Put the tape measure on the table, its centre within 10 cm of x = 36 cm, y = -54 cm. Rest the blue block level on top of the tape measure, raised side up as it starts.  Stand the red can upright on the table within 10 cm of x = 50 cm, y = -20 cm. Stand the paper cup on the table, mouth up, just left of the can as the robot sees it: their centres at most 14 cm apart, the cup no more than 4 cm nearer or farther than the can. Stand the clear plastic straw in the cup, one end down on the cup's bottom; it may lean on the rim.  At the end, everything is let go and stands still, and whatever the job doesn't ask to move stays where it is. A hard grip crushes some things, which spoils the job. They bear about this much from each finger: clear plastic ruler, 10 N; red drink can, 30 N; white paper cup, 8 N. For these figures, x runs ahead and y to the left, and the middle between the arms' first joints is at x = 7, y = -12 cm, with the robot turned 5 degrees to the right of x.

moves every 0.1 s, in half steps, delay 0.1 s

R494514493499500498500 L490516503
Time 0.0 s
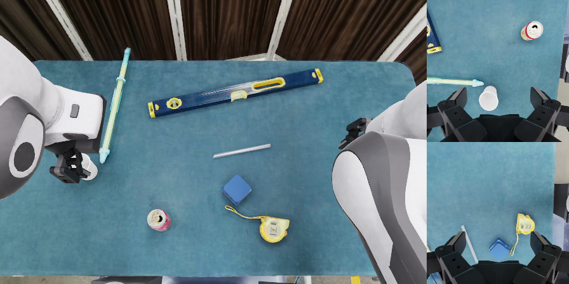C569 R566641287498600501492501400085e557556168 L438641295501600501499501400085e433556176

R489530488499500496500 L481530505500496500500
R474566474499502488500 L456568514500492500500
R466588465499504482500 L439590520500488500500
R459606455499504473500 L427610523500484500500
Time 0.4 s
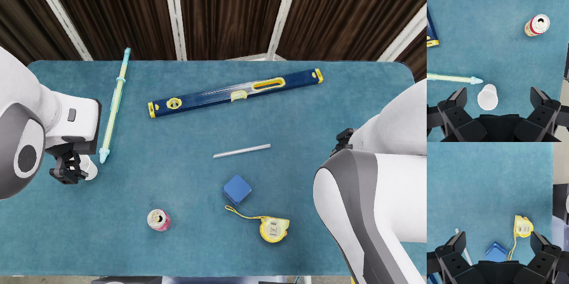C569 R563650283503600499491500400085e556557168 L432650296501600500503500400085e434554181

R460608457499504471500 L428612525501482502500
R460608457498506469500 L428610525501482502500
R458610459498506469500 L428610525499482502500
R457610462498504469500 L431600522498486501500
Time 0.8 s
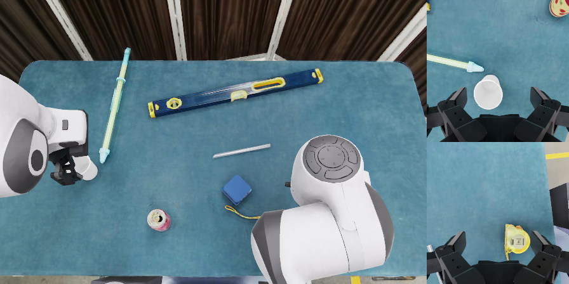C569 R554673273524597497487500401085e552556171 L417673301500600500517500401085e433549200

R456610460497504472500 L440590522500490500500
R462600465496504476500 L459560517502492499500
R468588471497504482500 L476538510
R478558485499504490500 L493510506
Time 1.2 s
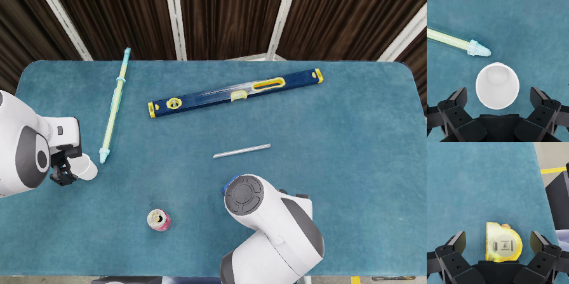C569 R546695263542591493485499401085e546550192 L406690304500600500524500403085e430549221

R483538490500502494500 L497502503
R496512499
R496504501
hold
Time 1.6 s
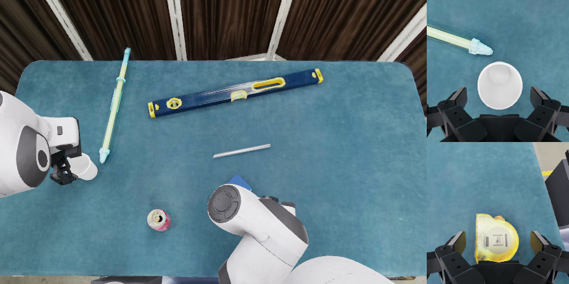C569 R543702261545589492483500401085e545550205 L405691304500600500524500403085e430549222

hold
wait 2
R502512501
R502526501500498500500
R500536500
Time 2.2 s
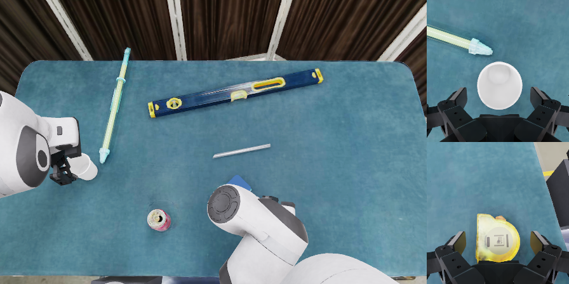C569 R543703261546589493484500401085e546550208 L405691304500600500524500403085e430549222

R501534502
R499524502
R498518501
R498512501500498500460
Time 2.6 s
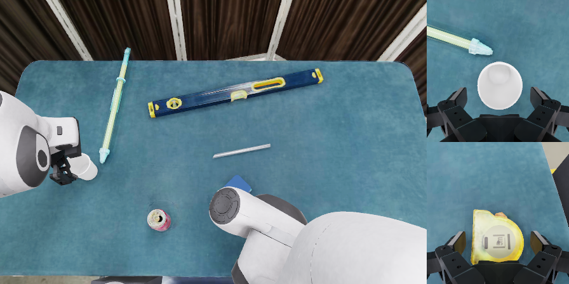C569 R543709261545589492484500401085e550551221 L405691304500600500524500403085e430549222

R502510501500498500460
R502506501500500500460
R502502499500500500460
R500500500500500500460
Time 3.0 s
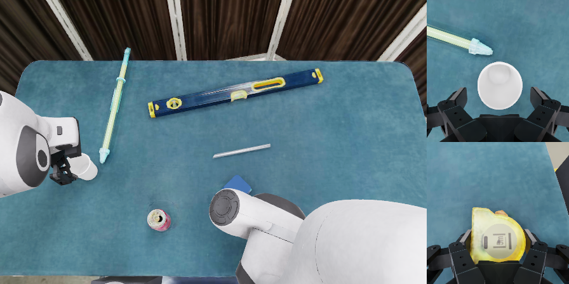C569 R543711261545589493485500401063e552552225 L405691304500600500524500403085e430549222

R500500500500500500460
R500500500500500500460
R500482500 L504518499
R502462501 L506536498
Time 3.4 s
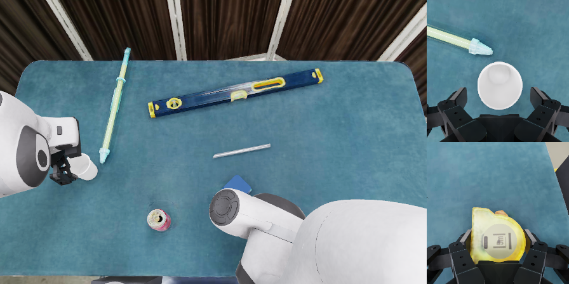C569 R544710261545589493485500401063e551552221 L405691304500600500524500403085e429550223

R512424507 L506548500
R521404509 L502546501
R548422525 L501532502
R570456538 L500524500
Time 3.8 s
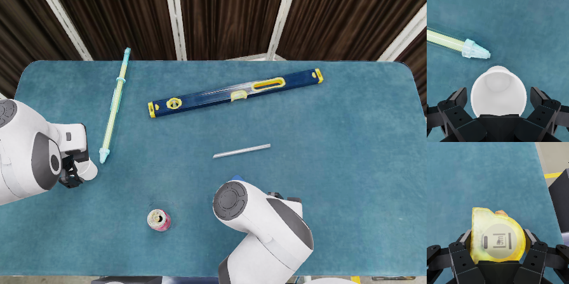C569 R547695264546588495486501401063e543550198 L406700304500600500524500403085e429551231

R603502547 L501514502
R618518556 L501510502
R625530550 L501506502500500500480
R625536544 L502502501500500500480
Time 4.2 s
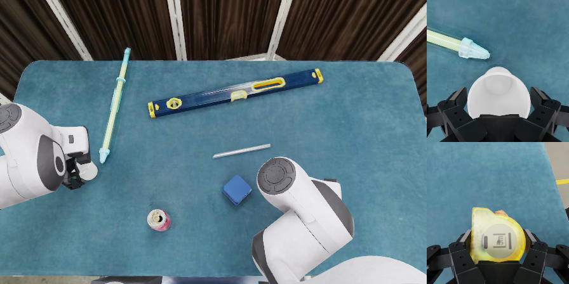C569 R569694273546589493485500401063e546550201 L406703304500600500524500403083e429552235

R626536533 L502498501500500500483
R627532529 L502498501500500500492
R608528519
R588526512
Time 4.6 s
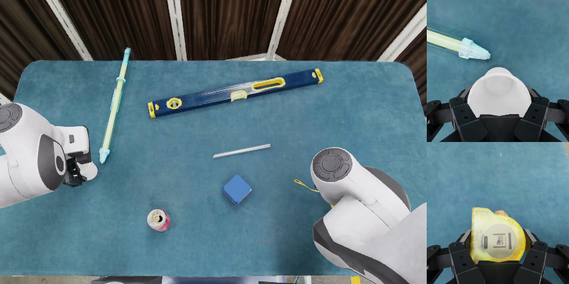C569 R595701279545589492485499401063e561550220 L406703304500600500524499403064e429552235

R551528505 L500486500
R534530504 L499472498
R516526504 L499448498
R511520503 L497434497
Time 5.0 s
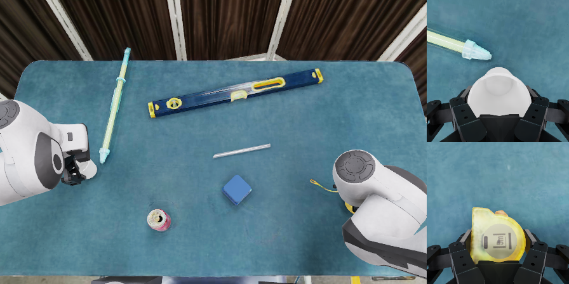C569 R606707280545589493485500401063e574553226 L406699305501600500524500403064e429551231

R505514503 L497444497
R502512499 L497464497
R502506501499500498522 L499490498
R502500501499500498522
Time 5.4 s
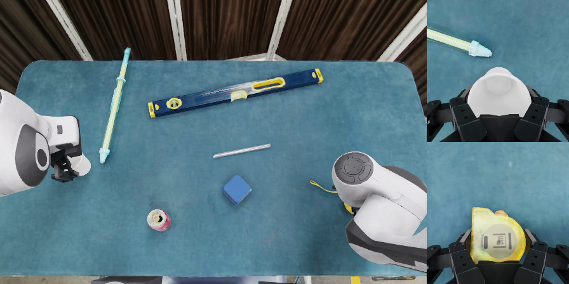C569 R606710280545589493485500401063e578555229 L406689304501600500524500403064e430549221

R501498502500500500522
R500500500500500500515
R500500500500500500505
hold
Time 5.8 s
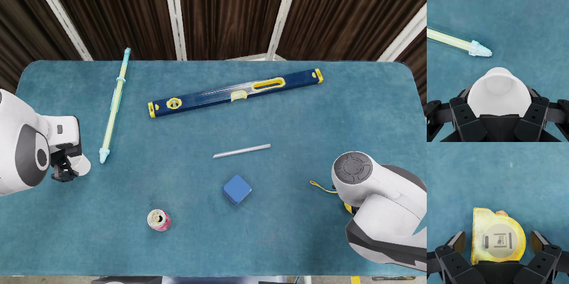C569 R607710280545589493485500401085e578555229 L406689304500600500524500403064e430549221

hold
R498484501 L514490498
R496468499 L530480496
R460446504502506506500 L577480492
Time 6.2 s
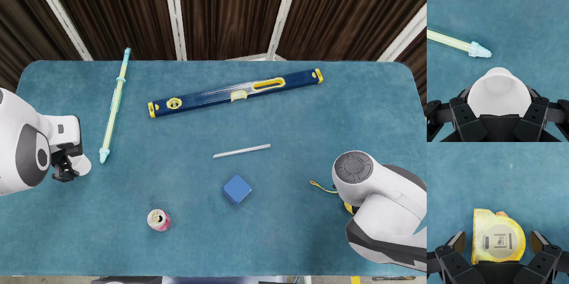C569 R607709281546589493485500401085e576554228 L408688304500600500524499403064e430549219

R427438507502512514500 L609486488
R395442511504518522500 L633498488
R385448511505524526500 L636500489
R373456512509528533500e429494427 L630516491
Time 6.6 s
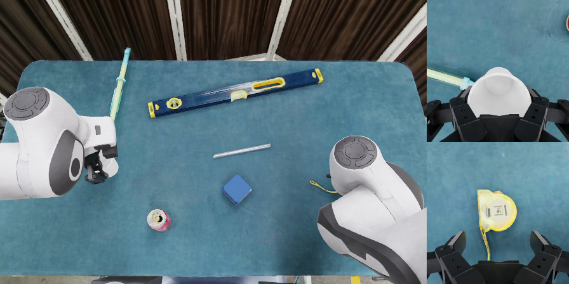C569 R592698283536593492475501403085e559550216 L431685302500600499524500403064e434548213

R367450514509530535500e446498419 L626528490
R363448513513530536500e459500414 L626536492
R365450513513528534500 L630534493
R390460508510520524500 L635526494
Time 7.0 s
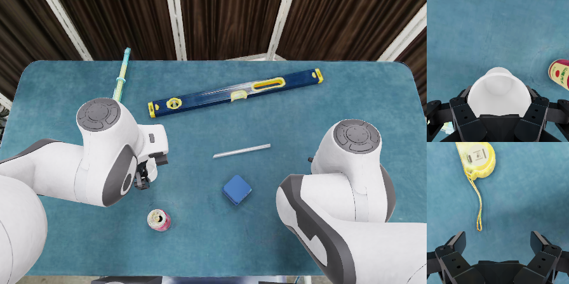C569 R566688286513599495456501410085e549549203 L458691299500600499524500403064e439549217

R413468508507516519500 L632522492
R440478507505510511500 L611522496
R460484504504506507500 L590526497
R485496500 L556528500
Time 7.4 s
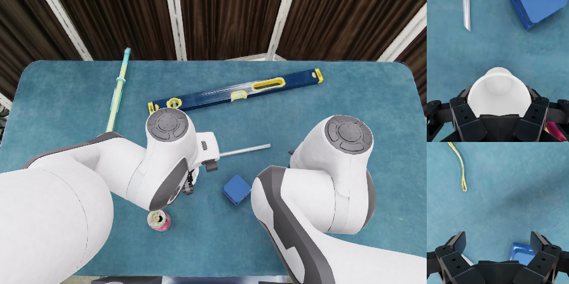C569 R549681288500600500446500416085e547550193 L486696297500600499524499403064e445551227

R496500499 L539528500
L521524501
L513522503
L505516503
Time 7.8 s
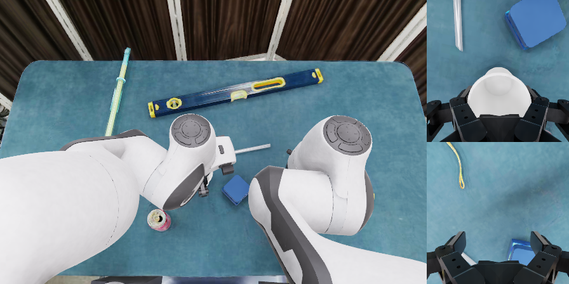C569 R548681288500600500446500416085e547550193 L491700297500600499524499403064e448553233

L503512503
L501506502500500500520
L501504502500500500520
L501502502500500500517
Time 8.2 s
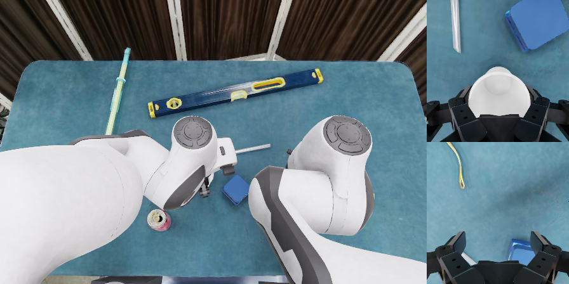C569 R548681288500600500446500416085e547550193 L492702297500600499524499403072e448553235

L501502502500500500509
hold
hold
hold
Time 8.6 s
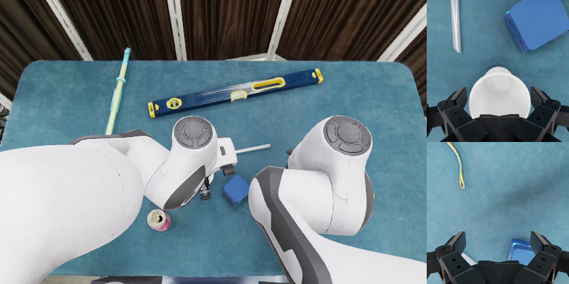C569 R548681288500600500446500416085e547550193 L492702297500600499524499403085e448553235

hold
L500480500
L500460500
R490508501 L477432492500494500500
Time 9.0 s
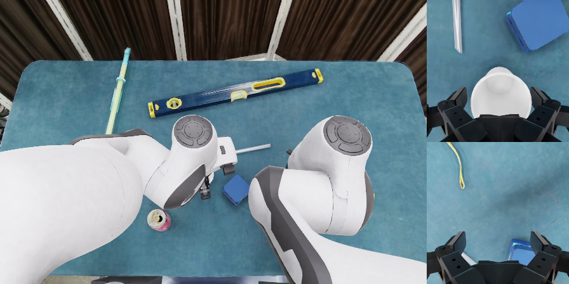C569 R548681288500600500446500416085e547550193 L492700297500600500524500403085e447553233

R478514502500504500500 L456422483500488500500
R447534503500512500500 L411438467500476500500
R427546505500516500500 L386456458500466500500
R407558508500518500500 L379472457499466498500
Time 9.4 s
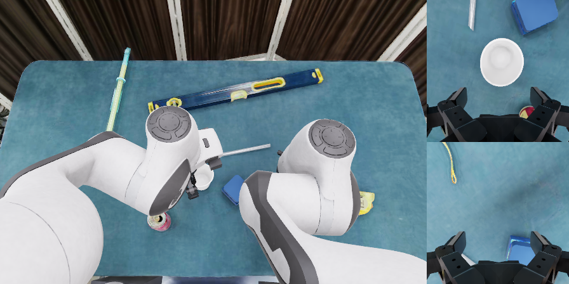C569 R542686288500600500441500419085e547550198 L480687294499600500538500407085e442549213

R405562508500522500500 L393472462499468498500
R416556510499520498500 L429478475500480500500
R430548508500516500500 L452486484500490500500
R457528509500510500500 L483496492
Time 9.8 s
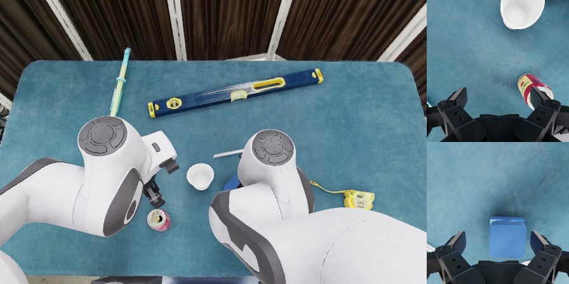C569 R523698289500600500430500428085e549550215 L460682287500600500555500417085e436550195

R470520506 L493498496
R488508503
R494502502
R501500502
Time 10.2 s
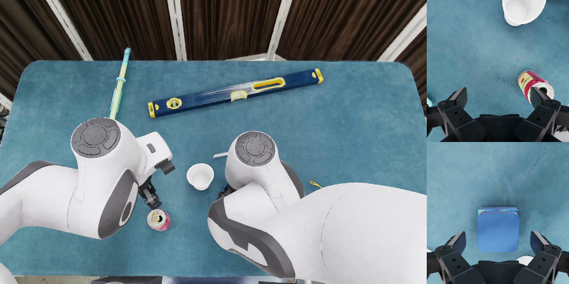C569 R518701290500600500428500430085e552551224 L459681287500600500556500417085e436550194

hold
hold
hold
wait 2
R500514500
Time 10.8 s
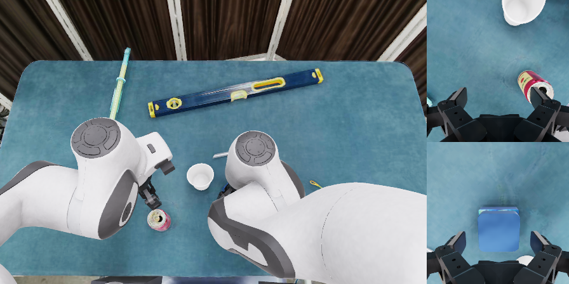C569 R518701290500600500428500430085e552552225 L459681287500600500556500417085e436550193

R498530499
R498538501
R499536502
R499524504
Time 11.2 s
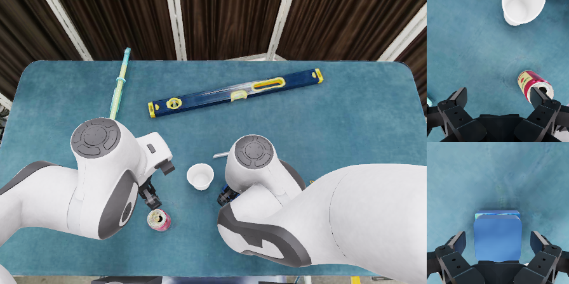C569 R518707290500600500428499430085e556554232 L459681287500600500556500417085e436550193

R496520501
R498514501500500500460
R498510501500500500460
R498504501500500500460
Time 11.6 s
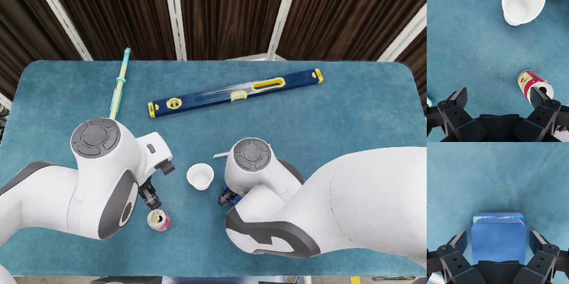C569 R518711290500600500428500430077e557556238 L459681287500600500556500417085e436550193

R498502501500500500460
R498500501500500500460
R498500501500500500460
R498500501500500500460
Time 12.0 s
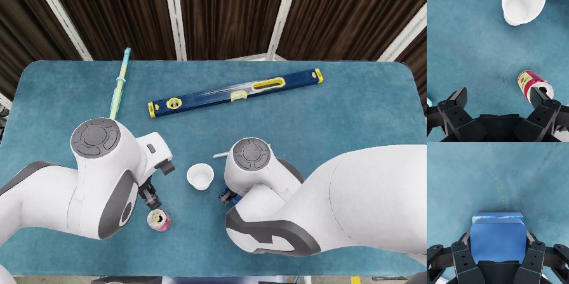C569 R518711290500600500428500430060e557556238 L459681287500600500556500417085e436550193

R506486498500500500460 L501506489499498502500
R514472498 L504510476496496507500
R554456494 L512516451489488515500
R588454487 L518520435485482522500
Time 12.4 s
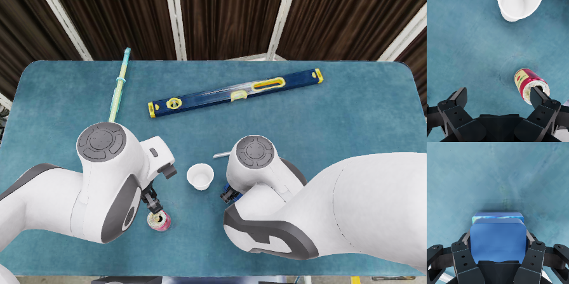C569 R521706290500600500428500430060e556554231 L460684281496600496560499420085e437550193

R620466483 L518522433483482523500
R622478483 L517522440485482521500
R622484485 L512516460489488513500
R627484488 L512510474494494508500
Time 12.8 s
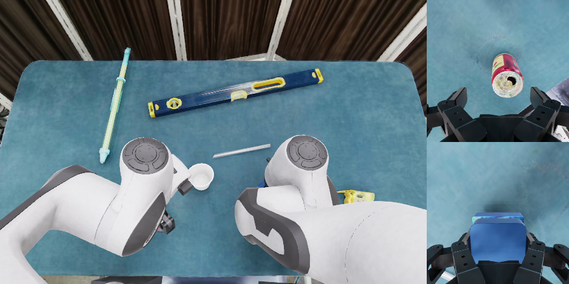C569 R544701287500600500428500430060e551550216 L462688269483597484568500427085e440550193

R625472488 L507502488
R619464488 L503502495
R620474485
R626490484
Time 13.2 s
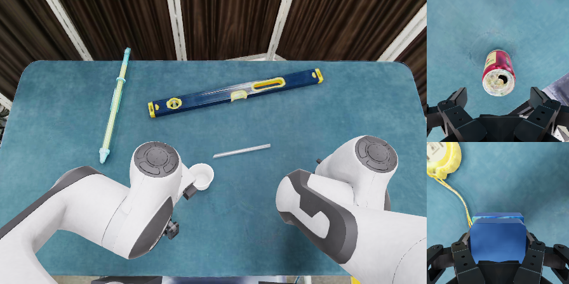C569 R570696285500600500428500430060e552549210 L463688267482597482569500428085e440550193

R628506485
R622506491
R594510494
R575514493
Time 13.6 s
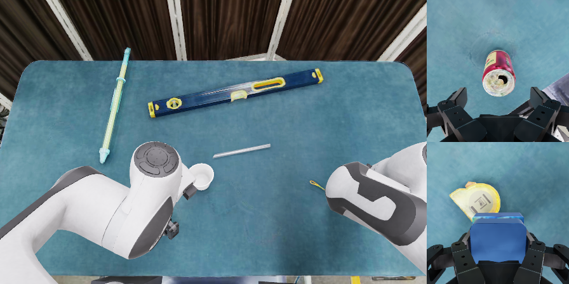C569 R595696282500600500428500431060e559549213 L463688267482597482570500428085e440550193

R547518498
R535520499
R518518499
R512516499
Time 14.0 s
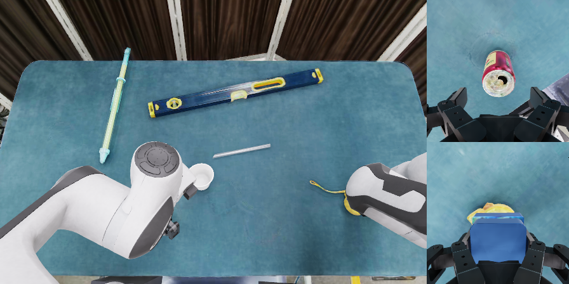C569 R605700281500600499428499430060e566550218 L464688267482597482570500428085e440550194

R506512500
R504510501
R502504501502500499525
R502500501502500499525
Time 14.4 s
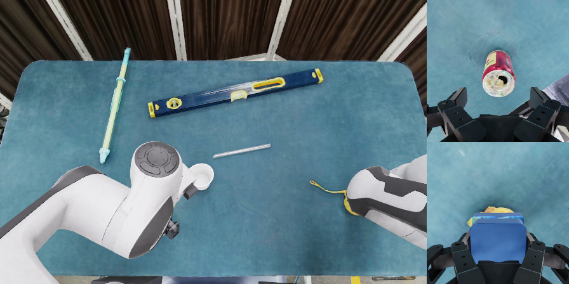C569 R606702281500600500428500430060e569551220 L463688267482597482570500428085e440550194

R500498500500500500525
R499500498500500500519
R499500498500500500509
hold
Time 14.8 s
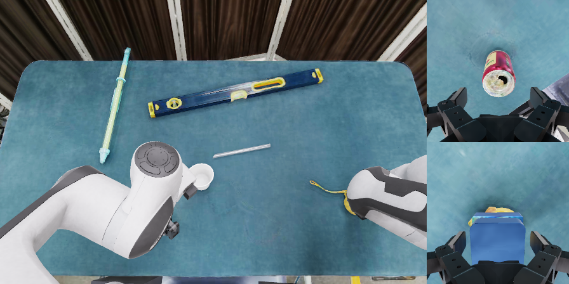C569 R606702281500600500428500430085e569551220 L463688267482597482570500428085e440550194

hold
R500478500 L500510500
R500458500 L500522500
R498422499 L500532500
R496402499 L501530502
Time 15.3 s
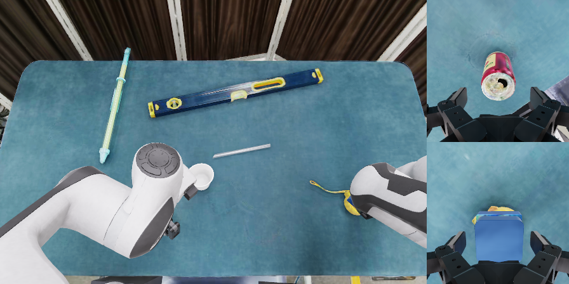C569 R607696281500600500428500430085e564550216 L464691267482597482570500428085e441550197

R496416499 L501522502
R498446499 L498516501
R500486500 L498512501500500500464
L498510501500500500464
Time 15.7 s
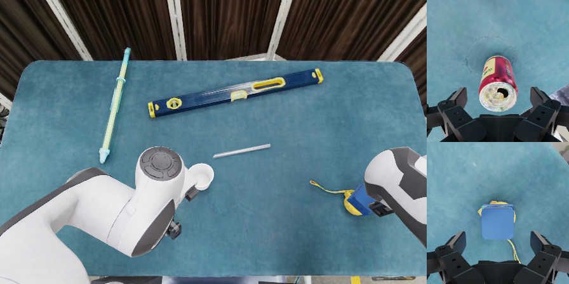C569 R606682281500600500428500430085e552549204 L464696267482597482570500428083e443549203

L500506500500500500467
L500500500501500502476
L498498501501500502485
L498498501500500500494
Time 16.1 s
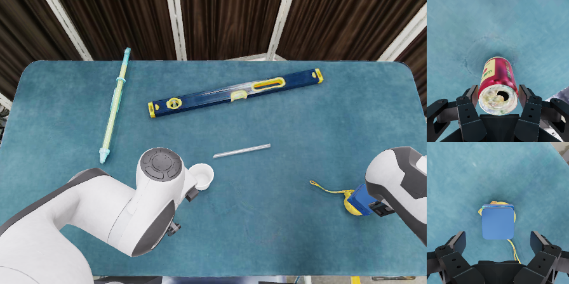C569 R606681281500600500428500430085e552549204 L464697267482597482570500428051e443549204

L498486501
L499472498
L499446498
L501432498
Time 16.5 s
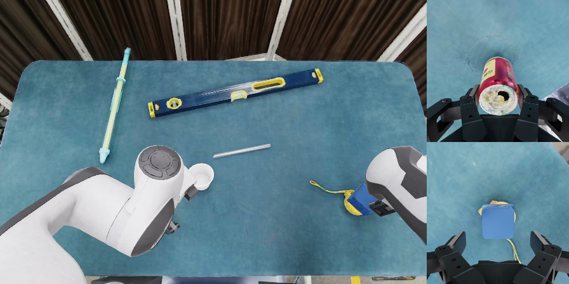C569 R606681281500600500428500430085e552549204 L463693267482597482570500428048e442549200

L501444498
L501464498
L501490498
L502496499
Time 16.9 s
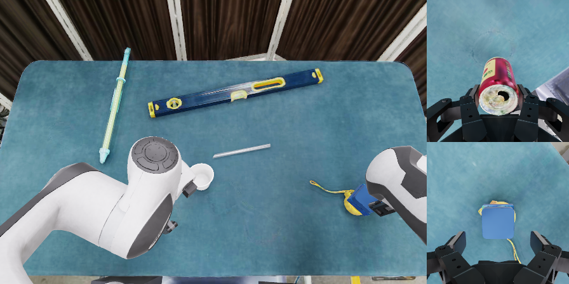C569 R606681281500600500428500430085e552549204 L463683267481597482570500428048e439551188

hold
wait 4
L504480501
L507460502
L536442520
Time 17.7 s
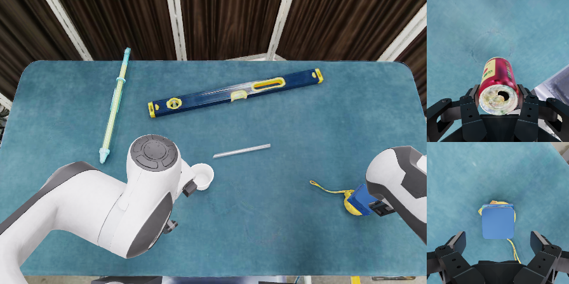C569 R606681281500600500428500430085e552549204 L464681267482597482570500428048e439552188

L562440533
L599464553
L616484563
L622496570
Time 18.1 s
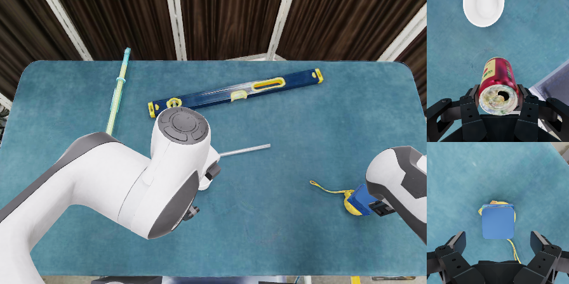C569 R606681281500600500428500430085e552549204 L479670275483597482569499428048e440551193

L619490574
L614494572
L614504565
L593544554
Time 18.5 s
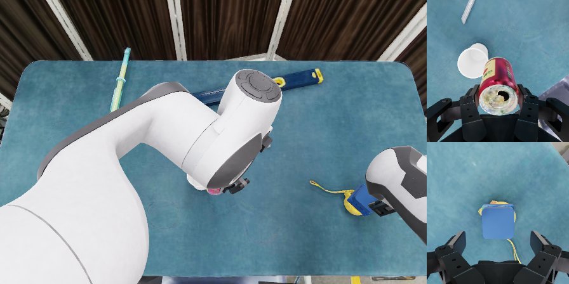C569 R606681281500600500428500430085e552549204 L508670291483597482569499428048e448551222

L572572545
L542594526
L527592518
L511568510
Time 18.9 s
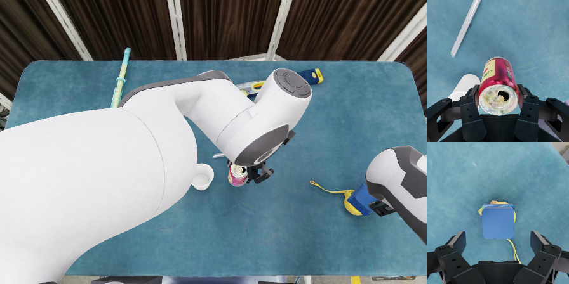C569 R606681281500600500428500430085e552549204 L518684296482597481570499428048e453557242

L506550507
L503530505
L503524503
L503518503
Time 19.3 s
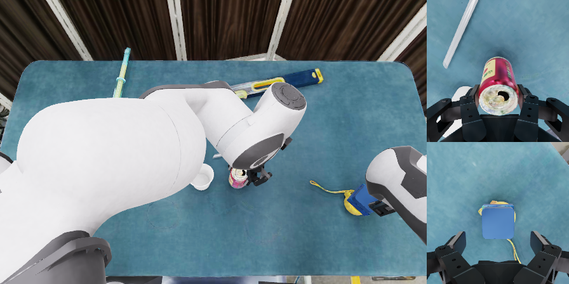C569 R606681281500600500428500430085e552549204 L519694297482597481570499428048e455561249

L501516504
L501508504500500500536
L502504501500500500536
L502500501500500500534
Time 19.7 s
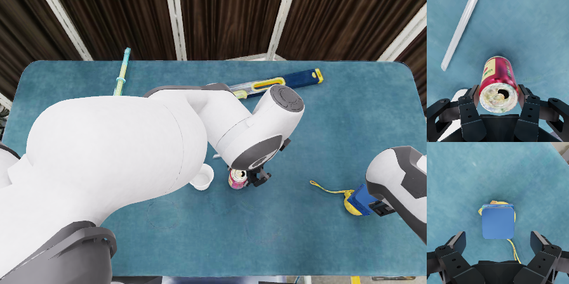C569 R606681281500600500428500430085e552549204 L518696297482597481570499428055e456562250

L502502501500500500525
L501502502500500500517
L501502502500500500508
hold
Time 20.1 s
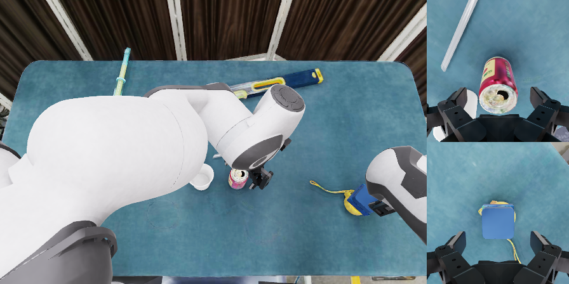C569 R606681281500600500428500430085e552549204 L519696297482597481570499428085e456562250

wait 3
L501482502
L501464502
L496456526512514489500
L491464546521528476500
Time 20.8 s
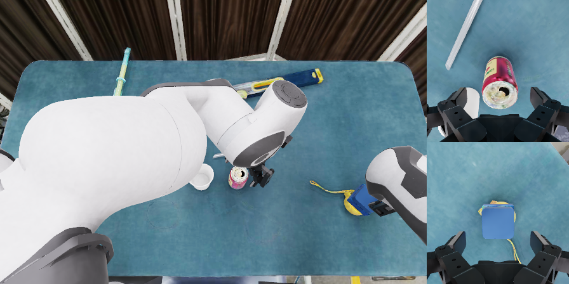C569 R606681281500600500428500430085e552549204 L519692299483597484568500427085e455560248

L484498556527538462500
L483524552528544456500
L491532552524544448460
L491524546517540454460
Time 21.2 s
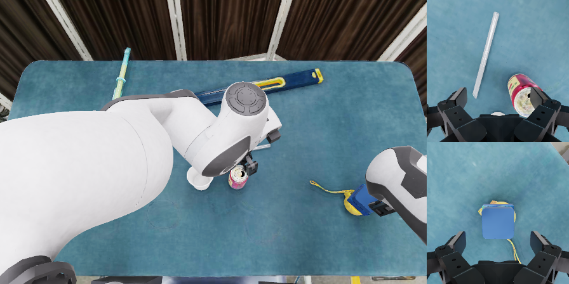C569 R606681281500600500428500430085e552549204 L517691311508600504544500410083e449557244

L497512536510528468460
L495540522507522473460
L503558518507524471466
L500562515503512481475
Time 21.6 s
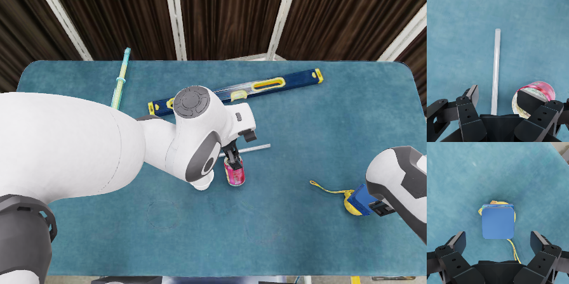C569 R606681281500600500428500430085e552549204 L517697321536593510522502403046e442560253

L500500500500500500500
L500500500500500500509
L490482509501498504516
L489510499496500501515
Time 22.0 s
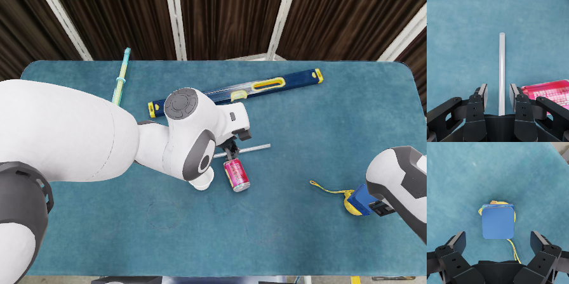C569 R606681281500600500428500430085e552549204 L516698321536593509522501402035e439563257

L498510501499500498506
hold
hold
hold
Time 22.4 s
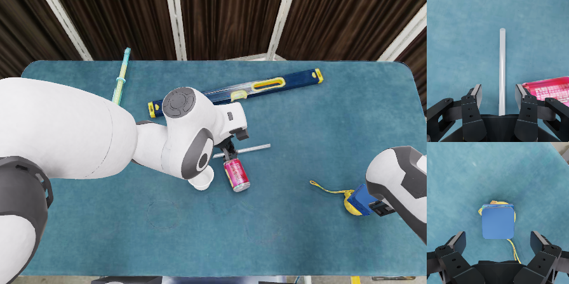C569 R606681281500600500428500430085e552549204 L515700321536593508522500402046e438564258

hold
hold
L499482498500502500517
L499464498500502500517
L498460494502532485514
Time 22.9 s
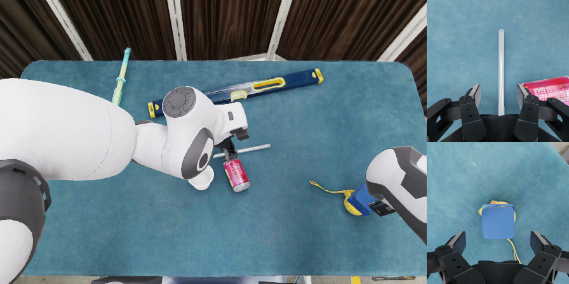C569 R606681281500600500428500430085e552549204 L515697321536593508522500402053e436564258

L499472490503560472506
L496486491496572460500
L494490491491574459500
L505496486487576464500
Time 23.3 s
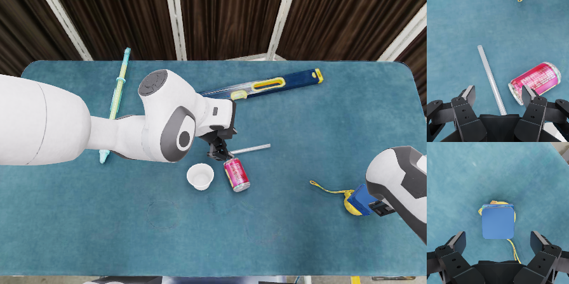C569 R606681281500600500428500430085e552549204 L514692318553584489479500402063e417570262

L509500487484576469500
L502508493478576473500
L497512495474576474500
L498512492474570480500
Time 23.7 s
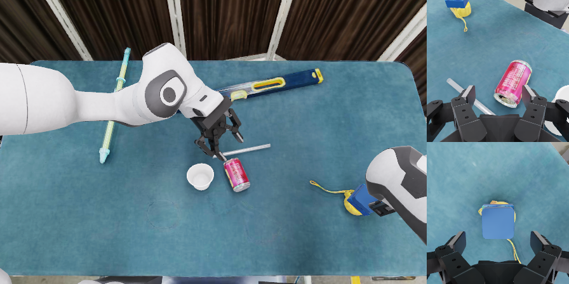C569 R606681281500600500428500430085e552549204 L514693313553566447429500429063e406591275

L498510494476562486500
L499504496483544492500
L496506501489528497500
L492506502496512499500
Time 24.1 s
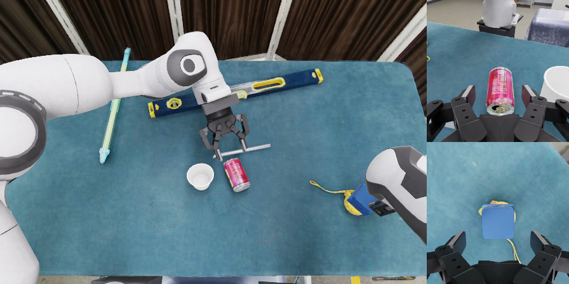C569 R606681281500600500428500430085e552549204 L515694311532551420407500462063e417607287

L492504502
L497504505
L499504502
L499504502
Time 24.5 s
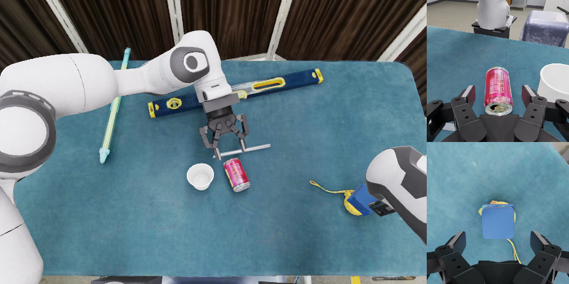C569 R606681281500600500428500430085e552549204 L514694311529549418406499466063e419609288

L498504501
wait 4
L503514495502498499500
L504528491
L507544480499496498500
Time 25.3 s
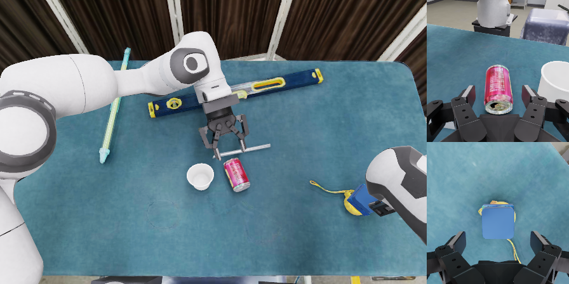C569 R606681281500600500428500430085e552549204 L514696311530550419406499465063e419610288

L509548473
L510540475
L507526480
L505516488
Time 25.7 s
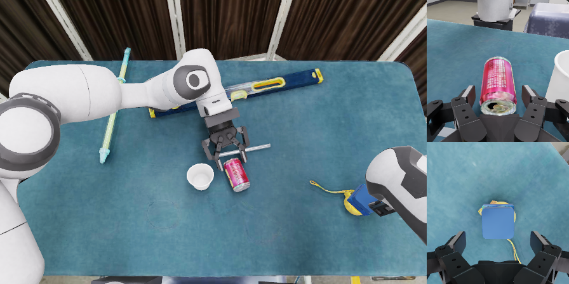C569 R606681281500600500428500430085e552549204 L516705306532549419407500464063e418613288

L504514491
L504512491
L502508493
L501504496501500502486
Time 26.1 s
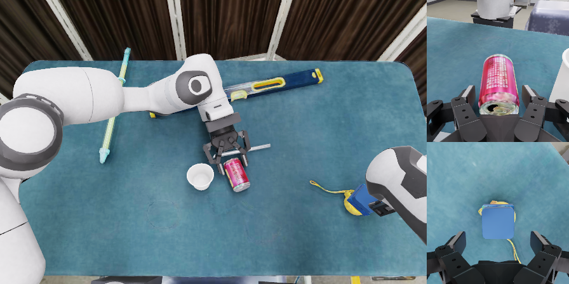C569 R606681281500600500428500430085e552549204 L517707304532549419407500464063e419613289

L500500500501498502486
L500500500500498500489
hold
L499484498
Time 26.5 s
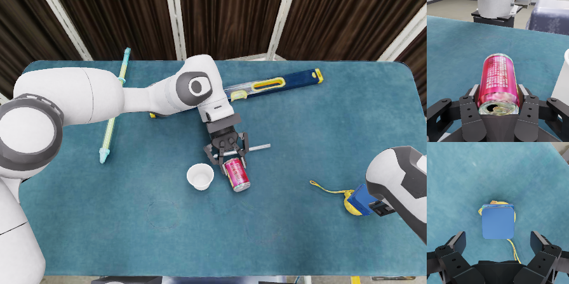C569 R606681281500600500428500430085e552549204 L517708304532550419407500463049e419613289

L500470500
L500442500
L499424498
L499436498
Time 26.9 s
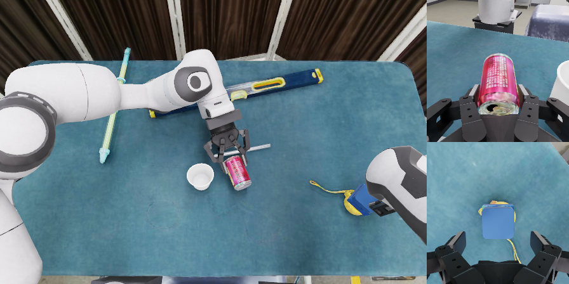C569 R606681281500600500428500430085e552549204 L517700304532550419407500463049e418609287

L498458499
L499486498
L499496498
hold
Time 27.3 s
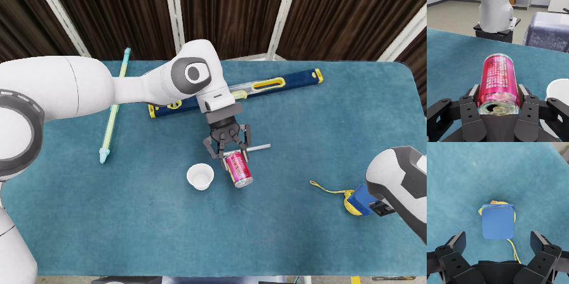C569 R606681281500600500428500430085e552549204 L517693304532550419407500463049e417604286

hold
L501498498507500504500
L501498496514502507500
L502496491535502514500
L503494489546502517500
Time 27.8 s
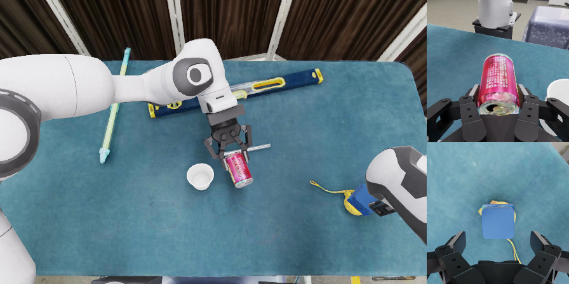C569 R606681281500600500428500430085e552549204 L517693304530557423407500464049e418599283

L502492485553502521500
L500494485553502521500
L501500489557500520500
L501502487557500520500
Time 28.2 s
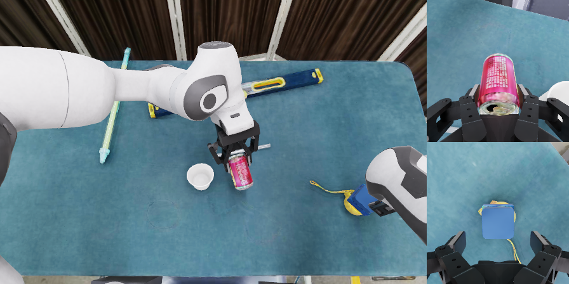C569 R606681281500600500428500430085e552549204 L518691302518585451406499465049e423578271

L501502487555502521500
L504502491555502521500
L504504493556502518500
L502508491556502518500
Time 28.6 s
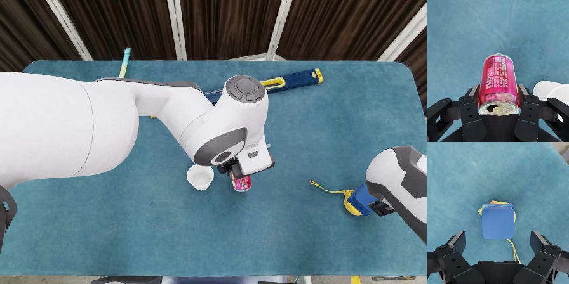C569 R606681281500600500428500430085e552549204 L519691299503599489406499466049e436561254

L502516491556502518500
L505518495557502520500
L505522497552500517500
L504520501545500515500
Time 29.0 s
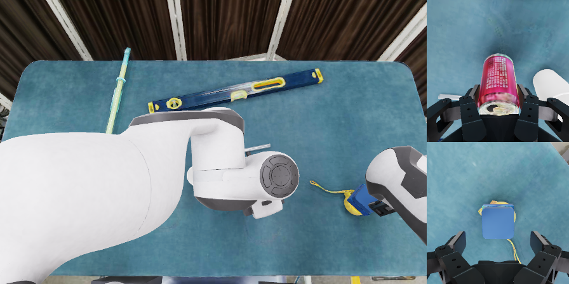C569 R606681281500600500428500430085e552549204 L519694296489595529405499468049e449556241

L503518503529502509500
L505518503518500504500
L500512508506500500500
L502510508
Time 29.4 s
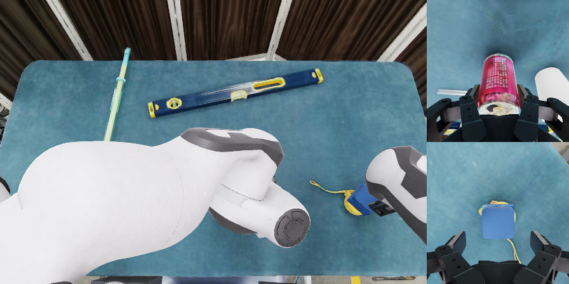C569 R606681281500600500428500430085e552549204 L519698296483587546405499468049e454558243

L503504503500500500526
L503500503502500499526
L502498501502500499523
L503498503502502499514
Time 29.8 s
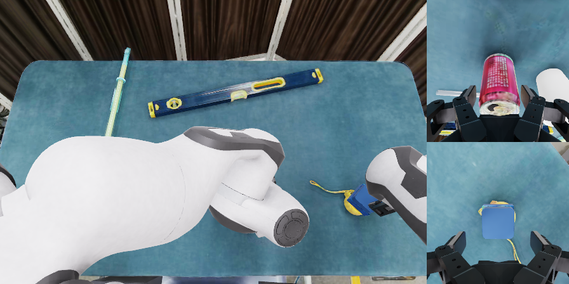C569 R606681281500600500428500430085e552549204 L519699296483587546405499467065e454558245

L501498504502502499506
hold
hold
hold
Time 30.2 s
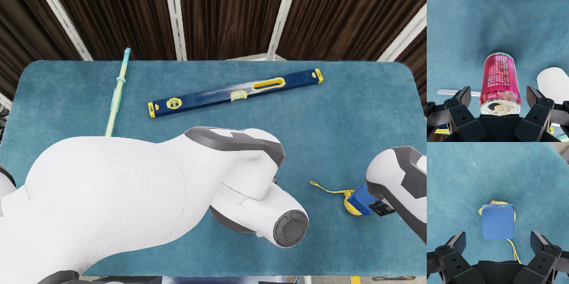C569 R606681281500600500428500430085e552549204 L520699297484587547405500468074e454558244

hold
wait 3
L500480500498498501500
L500462500498496501500
L497436511486476495500
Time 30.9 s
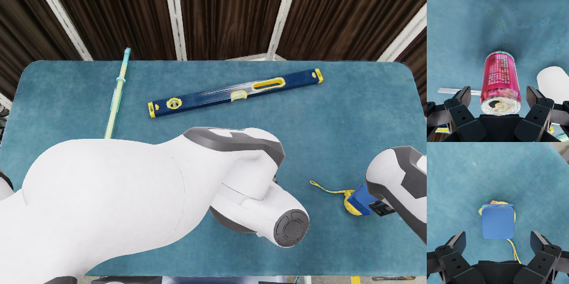C569 R606681281500600500428500430085e552549204 L520696297484587547406500467074e454557243

L492428519474456488500
L491448536461442479460
L491474537460434475460
L492500533463434468460
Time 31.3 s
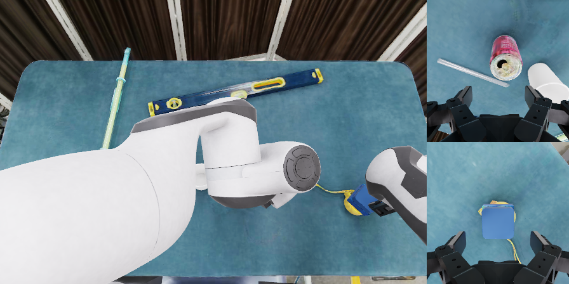C569 R606681281500600500428500430085e552549204 L518684303482595524424502435067e450554235

L496500538468434465467
L493504543477432459476
L495510545481432458485
L496528547488434455494
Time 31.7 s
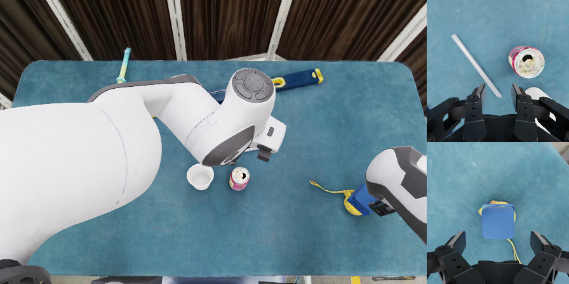C569 R606681281500600500428500430085e552549204 L516684312504600500468501405032e445556243

L497540542492436454500
L502570524498448461500
L504590507500458469500
L509576496501474481500
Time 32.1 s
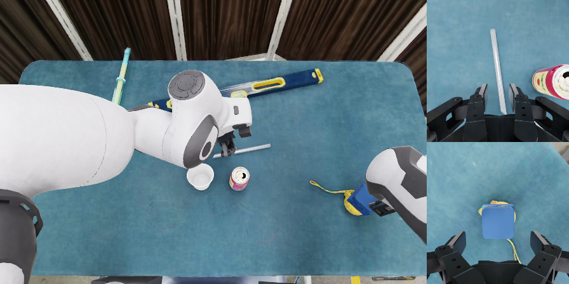C569 R606681281500600500428500430085e552549204 L515695320532595504511500401030e440560252

L506550498504488491500
L502514501
L504500501
hold
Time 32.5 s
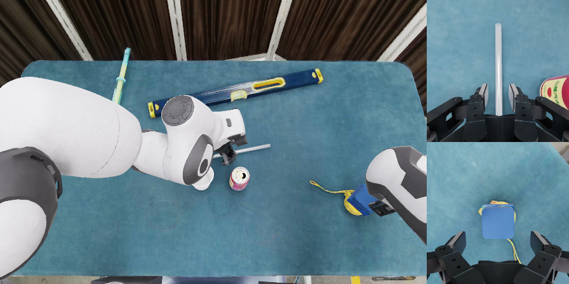C569 R606681281500600500428500430085e552549204 L515704320538592509520501402030e439566261

hold
hold
hold
L504512499
L502526499
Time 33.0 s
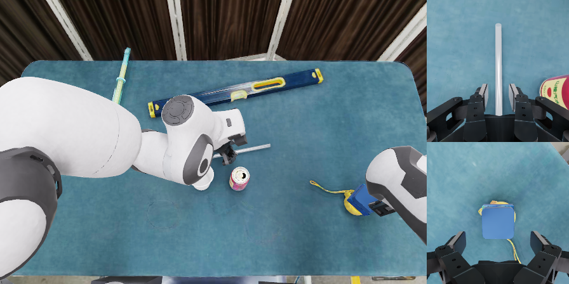C569 R606681281500600500428500430085e552549204 L515704320538592508520500402030e439566262

L502534499
L502528501
L501518504
L501512504
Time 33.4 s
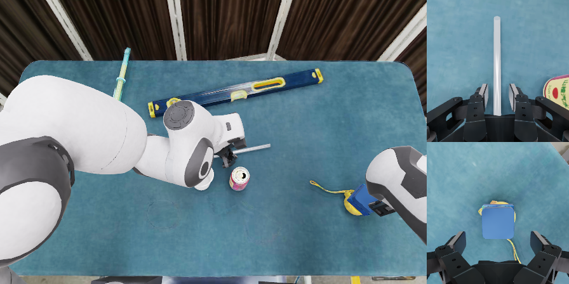C569 R606681281500600500428500430085e552549204 L516709319538592508520500402030e440569265

L501508502500500500482
L500504500500502500482
L501502502500502500486
L501502502500500500494
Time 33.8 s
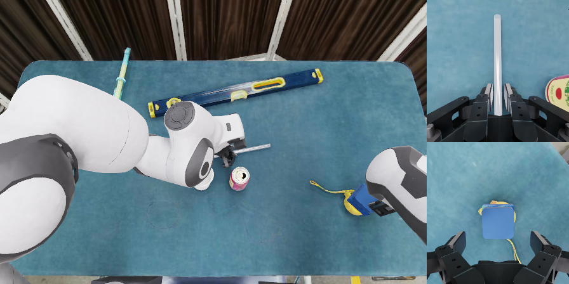C569 R606681281500600500428500430085e552549204 L516710319538592508520500402014e440570266

L500488500
L500476500
L499448498
L499432498
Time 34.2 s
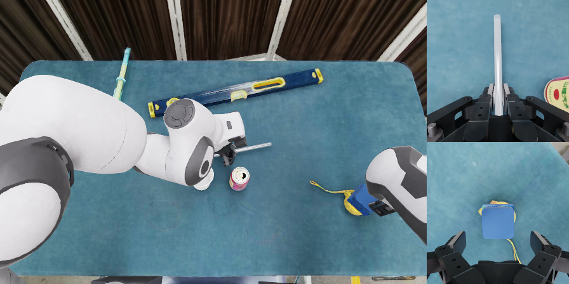C569 R606681281500600500428500430085e552549204 L516707320538592508520500402012e440568264

L499444496
L499464496
L499490496
hold
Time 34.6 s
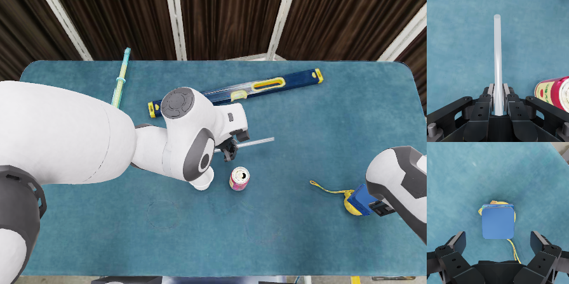C569 R606681281500600500428500430085e552549204 L516697320538592508520500402012e438562256

hold
hold
hold
hold
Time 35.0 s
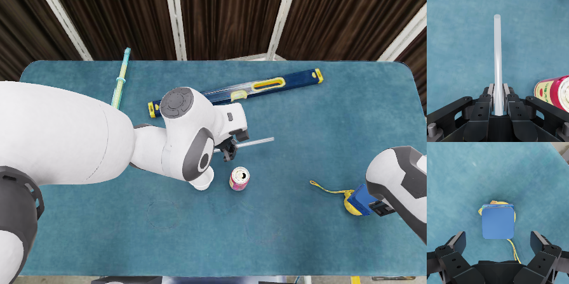C569 R606681281500600500428500430085e552549204 L516697320538592508520500402012e438562255

L490488492498500507500
L481476484497500513500
L461448471495500530500
L453436461492500541500
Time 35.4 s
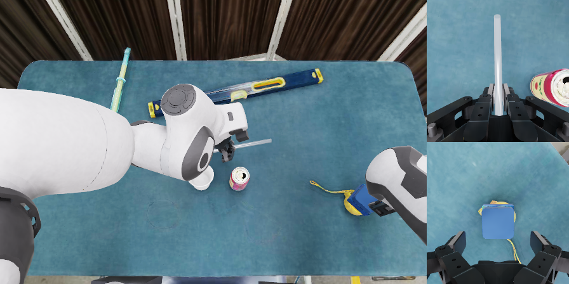C569 R606681281500600500428500430085e552549204 L513694317532595506520500402012e440559249

L446424460491498552500
L450426468489498554500
L459428478487498555500
L469422483489498554500
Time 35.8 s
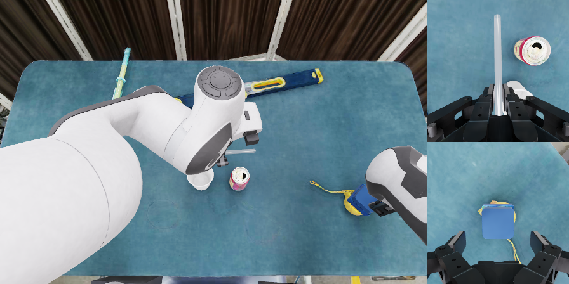C569 R606681281500600500428500430085e552549204 L502679309495600499520500402012e447551230

L481414492489500554500
L488412495490500556500
L474430486489498553500
L454446473490498550500
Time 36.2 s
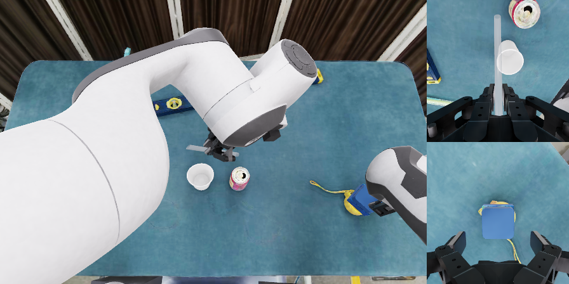C569 R606681281500600500428500430085e552549204 L497661305457590491519499402012e449552232

L435480455493500545500
L431500450494500541500
L454550467498500523500
L477580490500500508500
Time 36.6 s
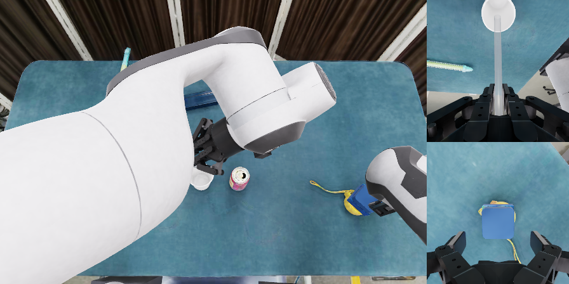C569 R606681281500600500428500430085e552549204 L485658295432572485520499402012e450554236

L499592504
L506586507
L511564510
L508546508
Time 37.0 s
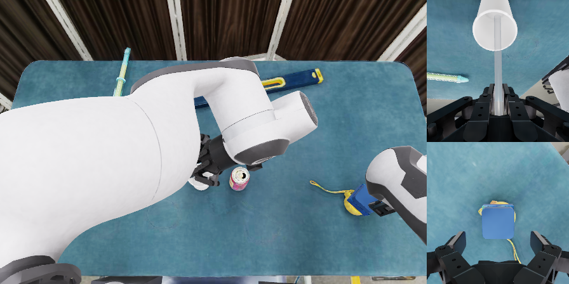C569 R606681281500600500428500430085e552549204 L484675294431570485520498402012e451558246

L502528508
L502522508
L500518506
L500514506
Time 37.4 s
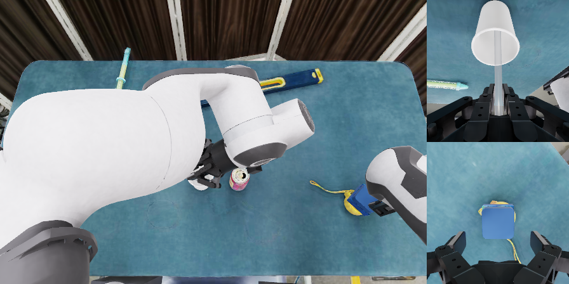C569 R606681281500600500428500430085e552549204 L485681294431570485520499402012e452561251

L500506506502500501523
L501502504502500501523
L501502504502500501520
L499502504502500501511
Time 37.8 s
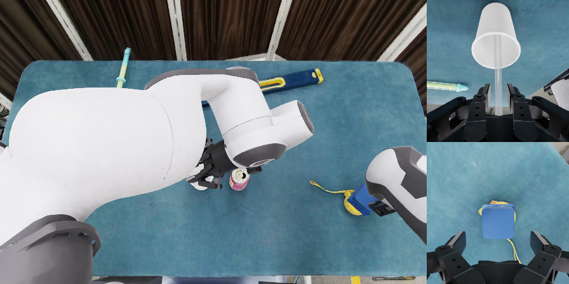C569 R606681281500600500428500430085e552549204 L485682295430570485520499402027e453562252

L499502504
L499502504
hold
hold
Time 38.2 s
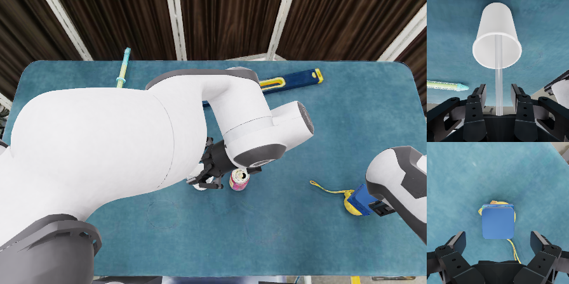C569 R606681281500600500428500430085e552549204 L485683295430570486520500402034e453562252

L507488504
L518476504
L537448507
L551430507
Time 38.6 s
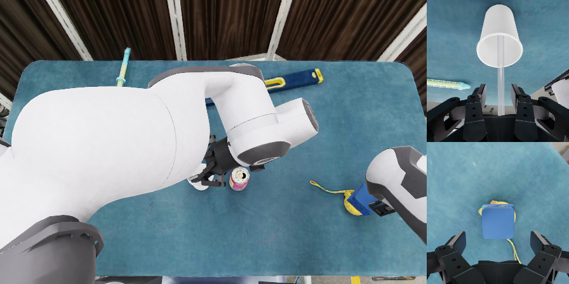C569 R606681281500600500428500430085e552549204 L487680296430570486520501402034e454562251

L556422508
L550430508
L532456504
L521472503
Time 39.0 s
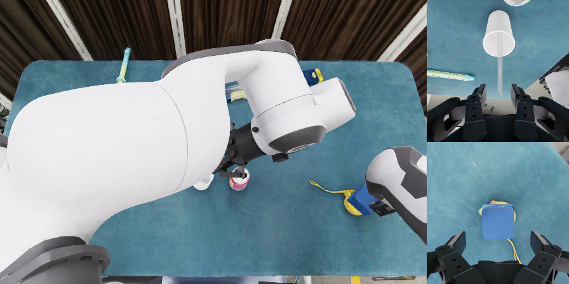C569 R606681281500600500428500430085e552549204 L498665298430570487520501402034e456562250

L508492498
L503498497
hold
hold
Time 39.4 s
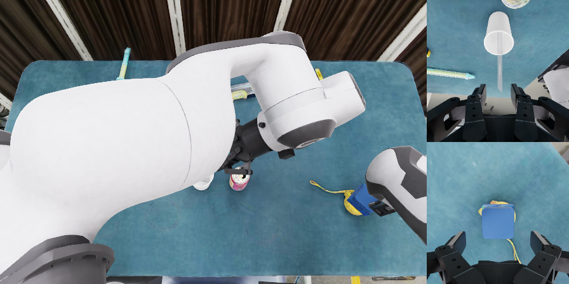C569 R606681281500600500428500430085e552549204 L500663298430570486520501402034e457562250

hold
hold
hold
hold
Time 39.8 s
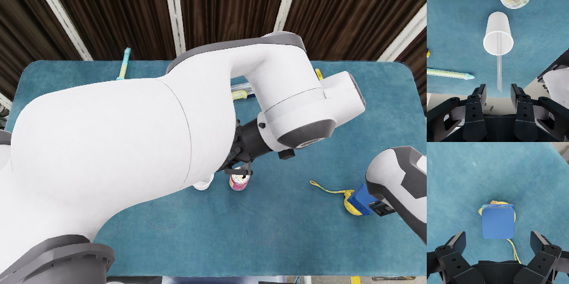C569 R606681281500600500428500430085e552549204 L500663298430570486520500402034e457562250

hold
hold
hold
hold
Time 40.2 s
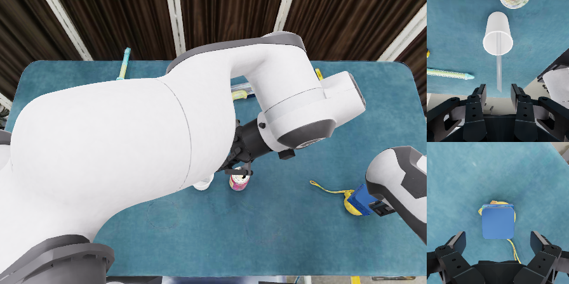C569 R606681281500600500428500430085e552549204 L500663298430570486520500402034e457562250

hold
hold
hold
hold
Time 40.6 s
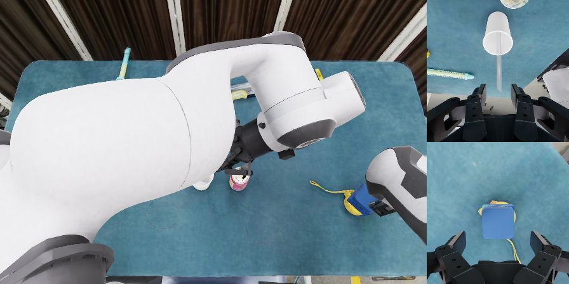C569 R606681281500600500428500430085e552549204 L500663298430570486520500402034e457562250

done
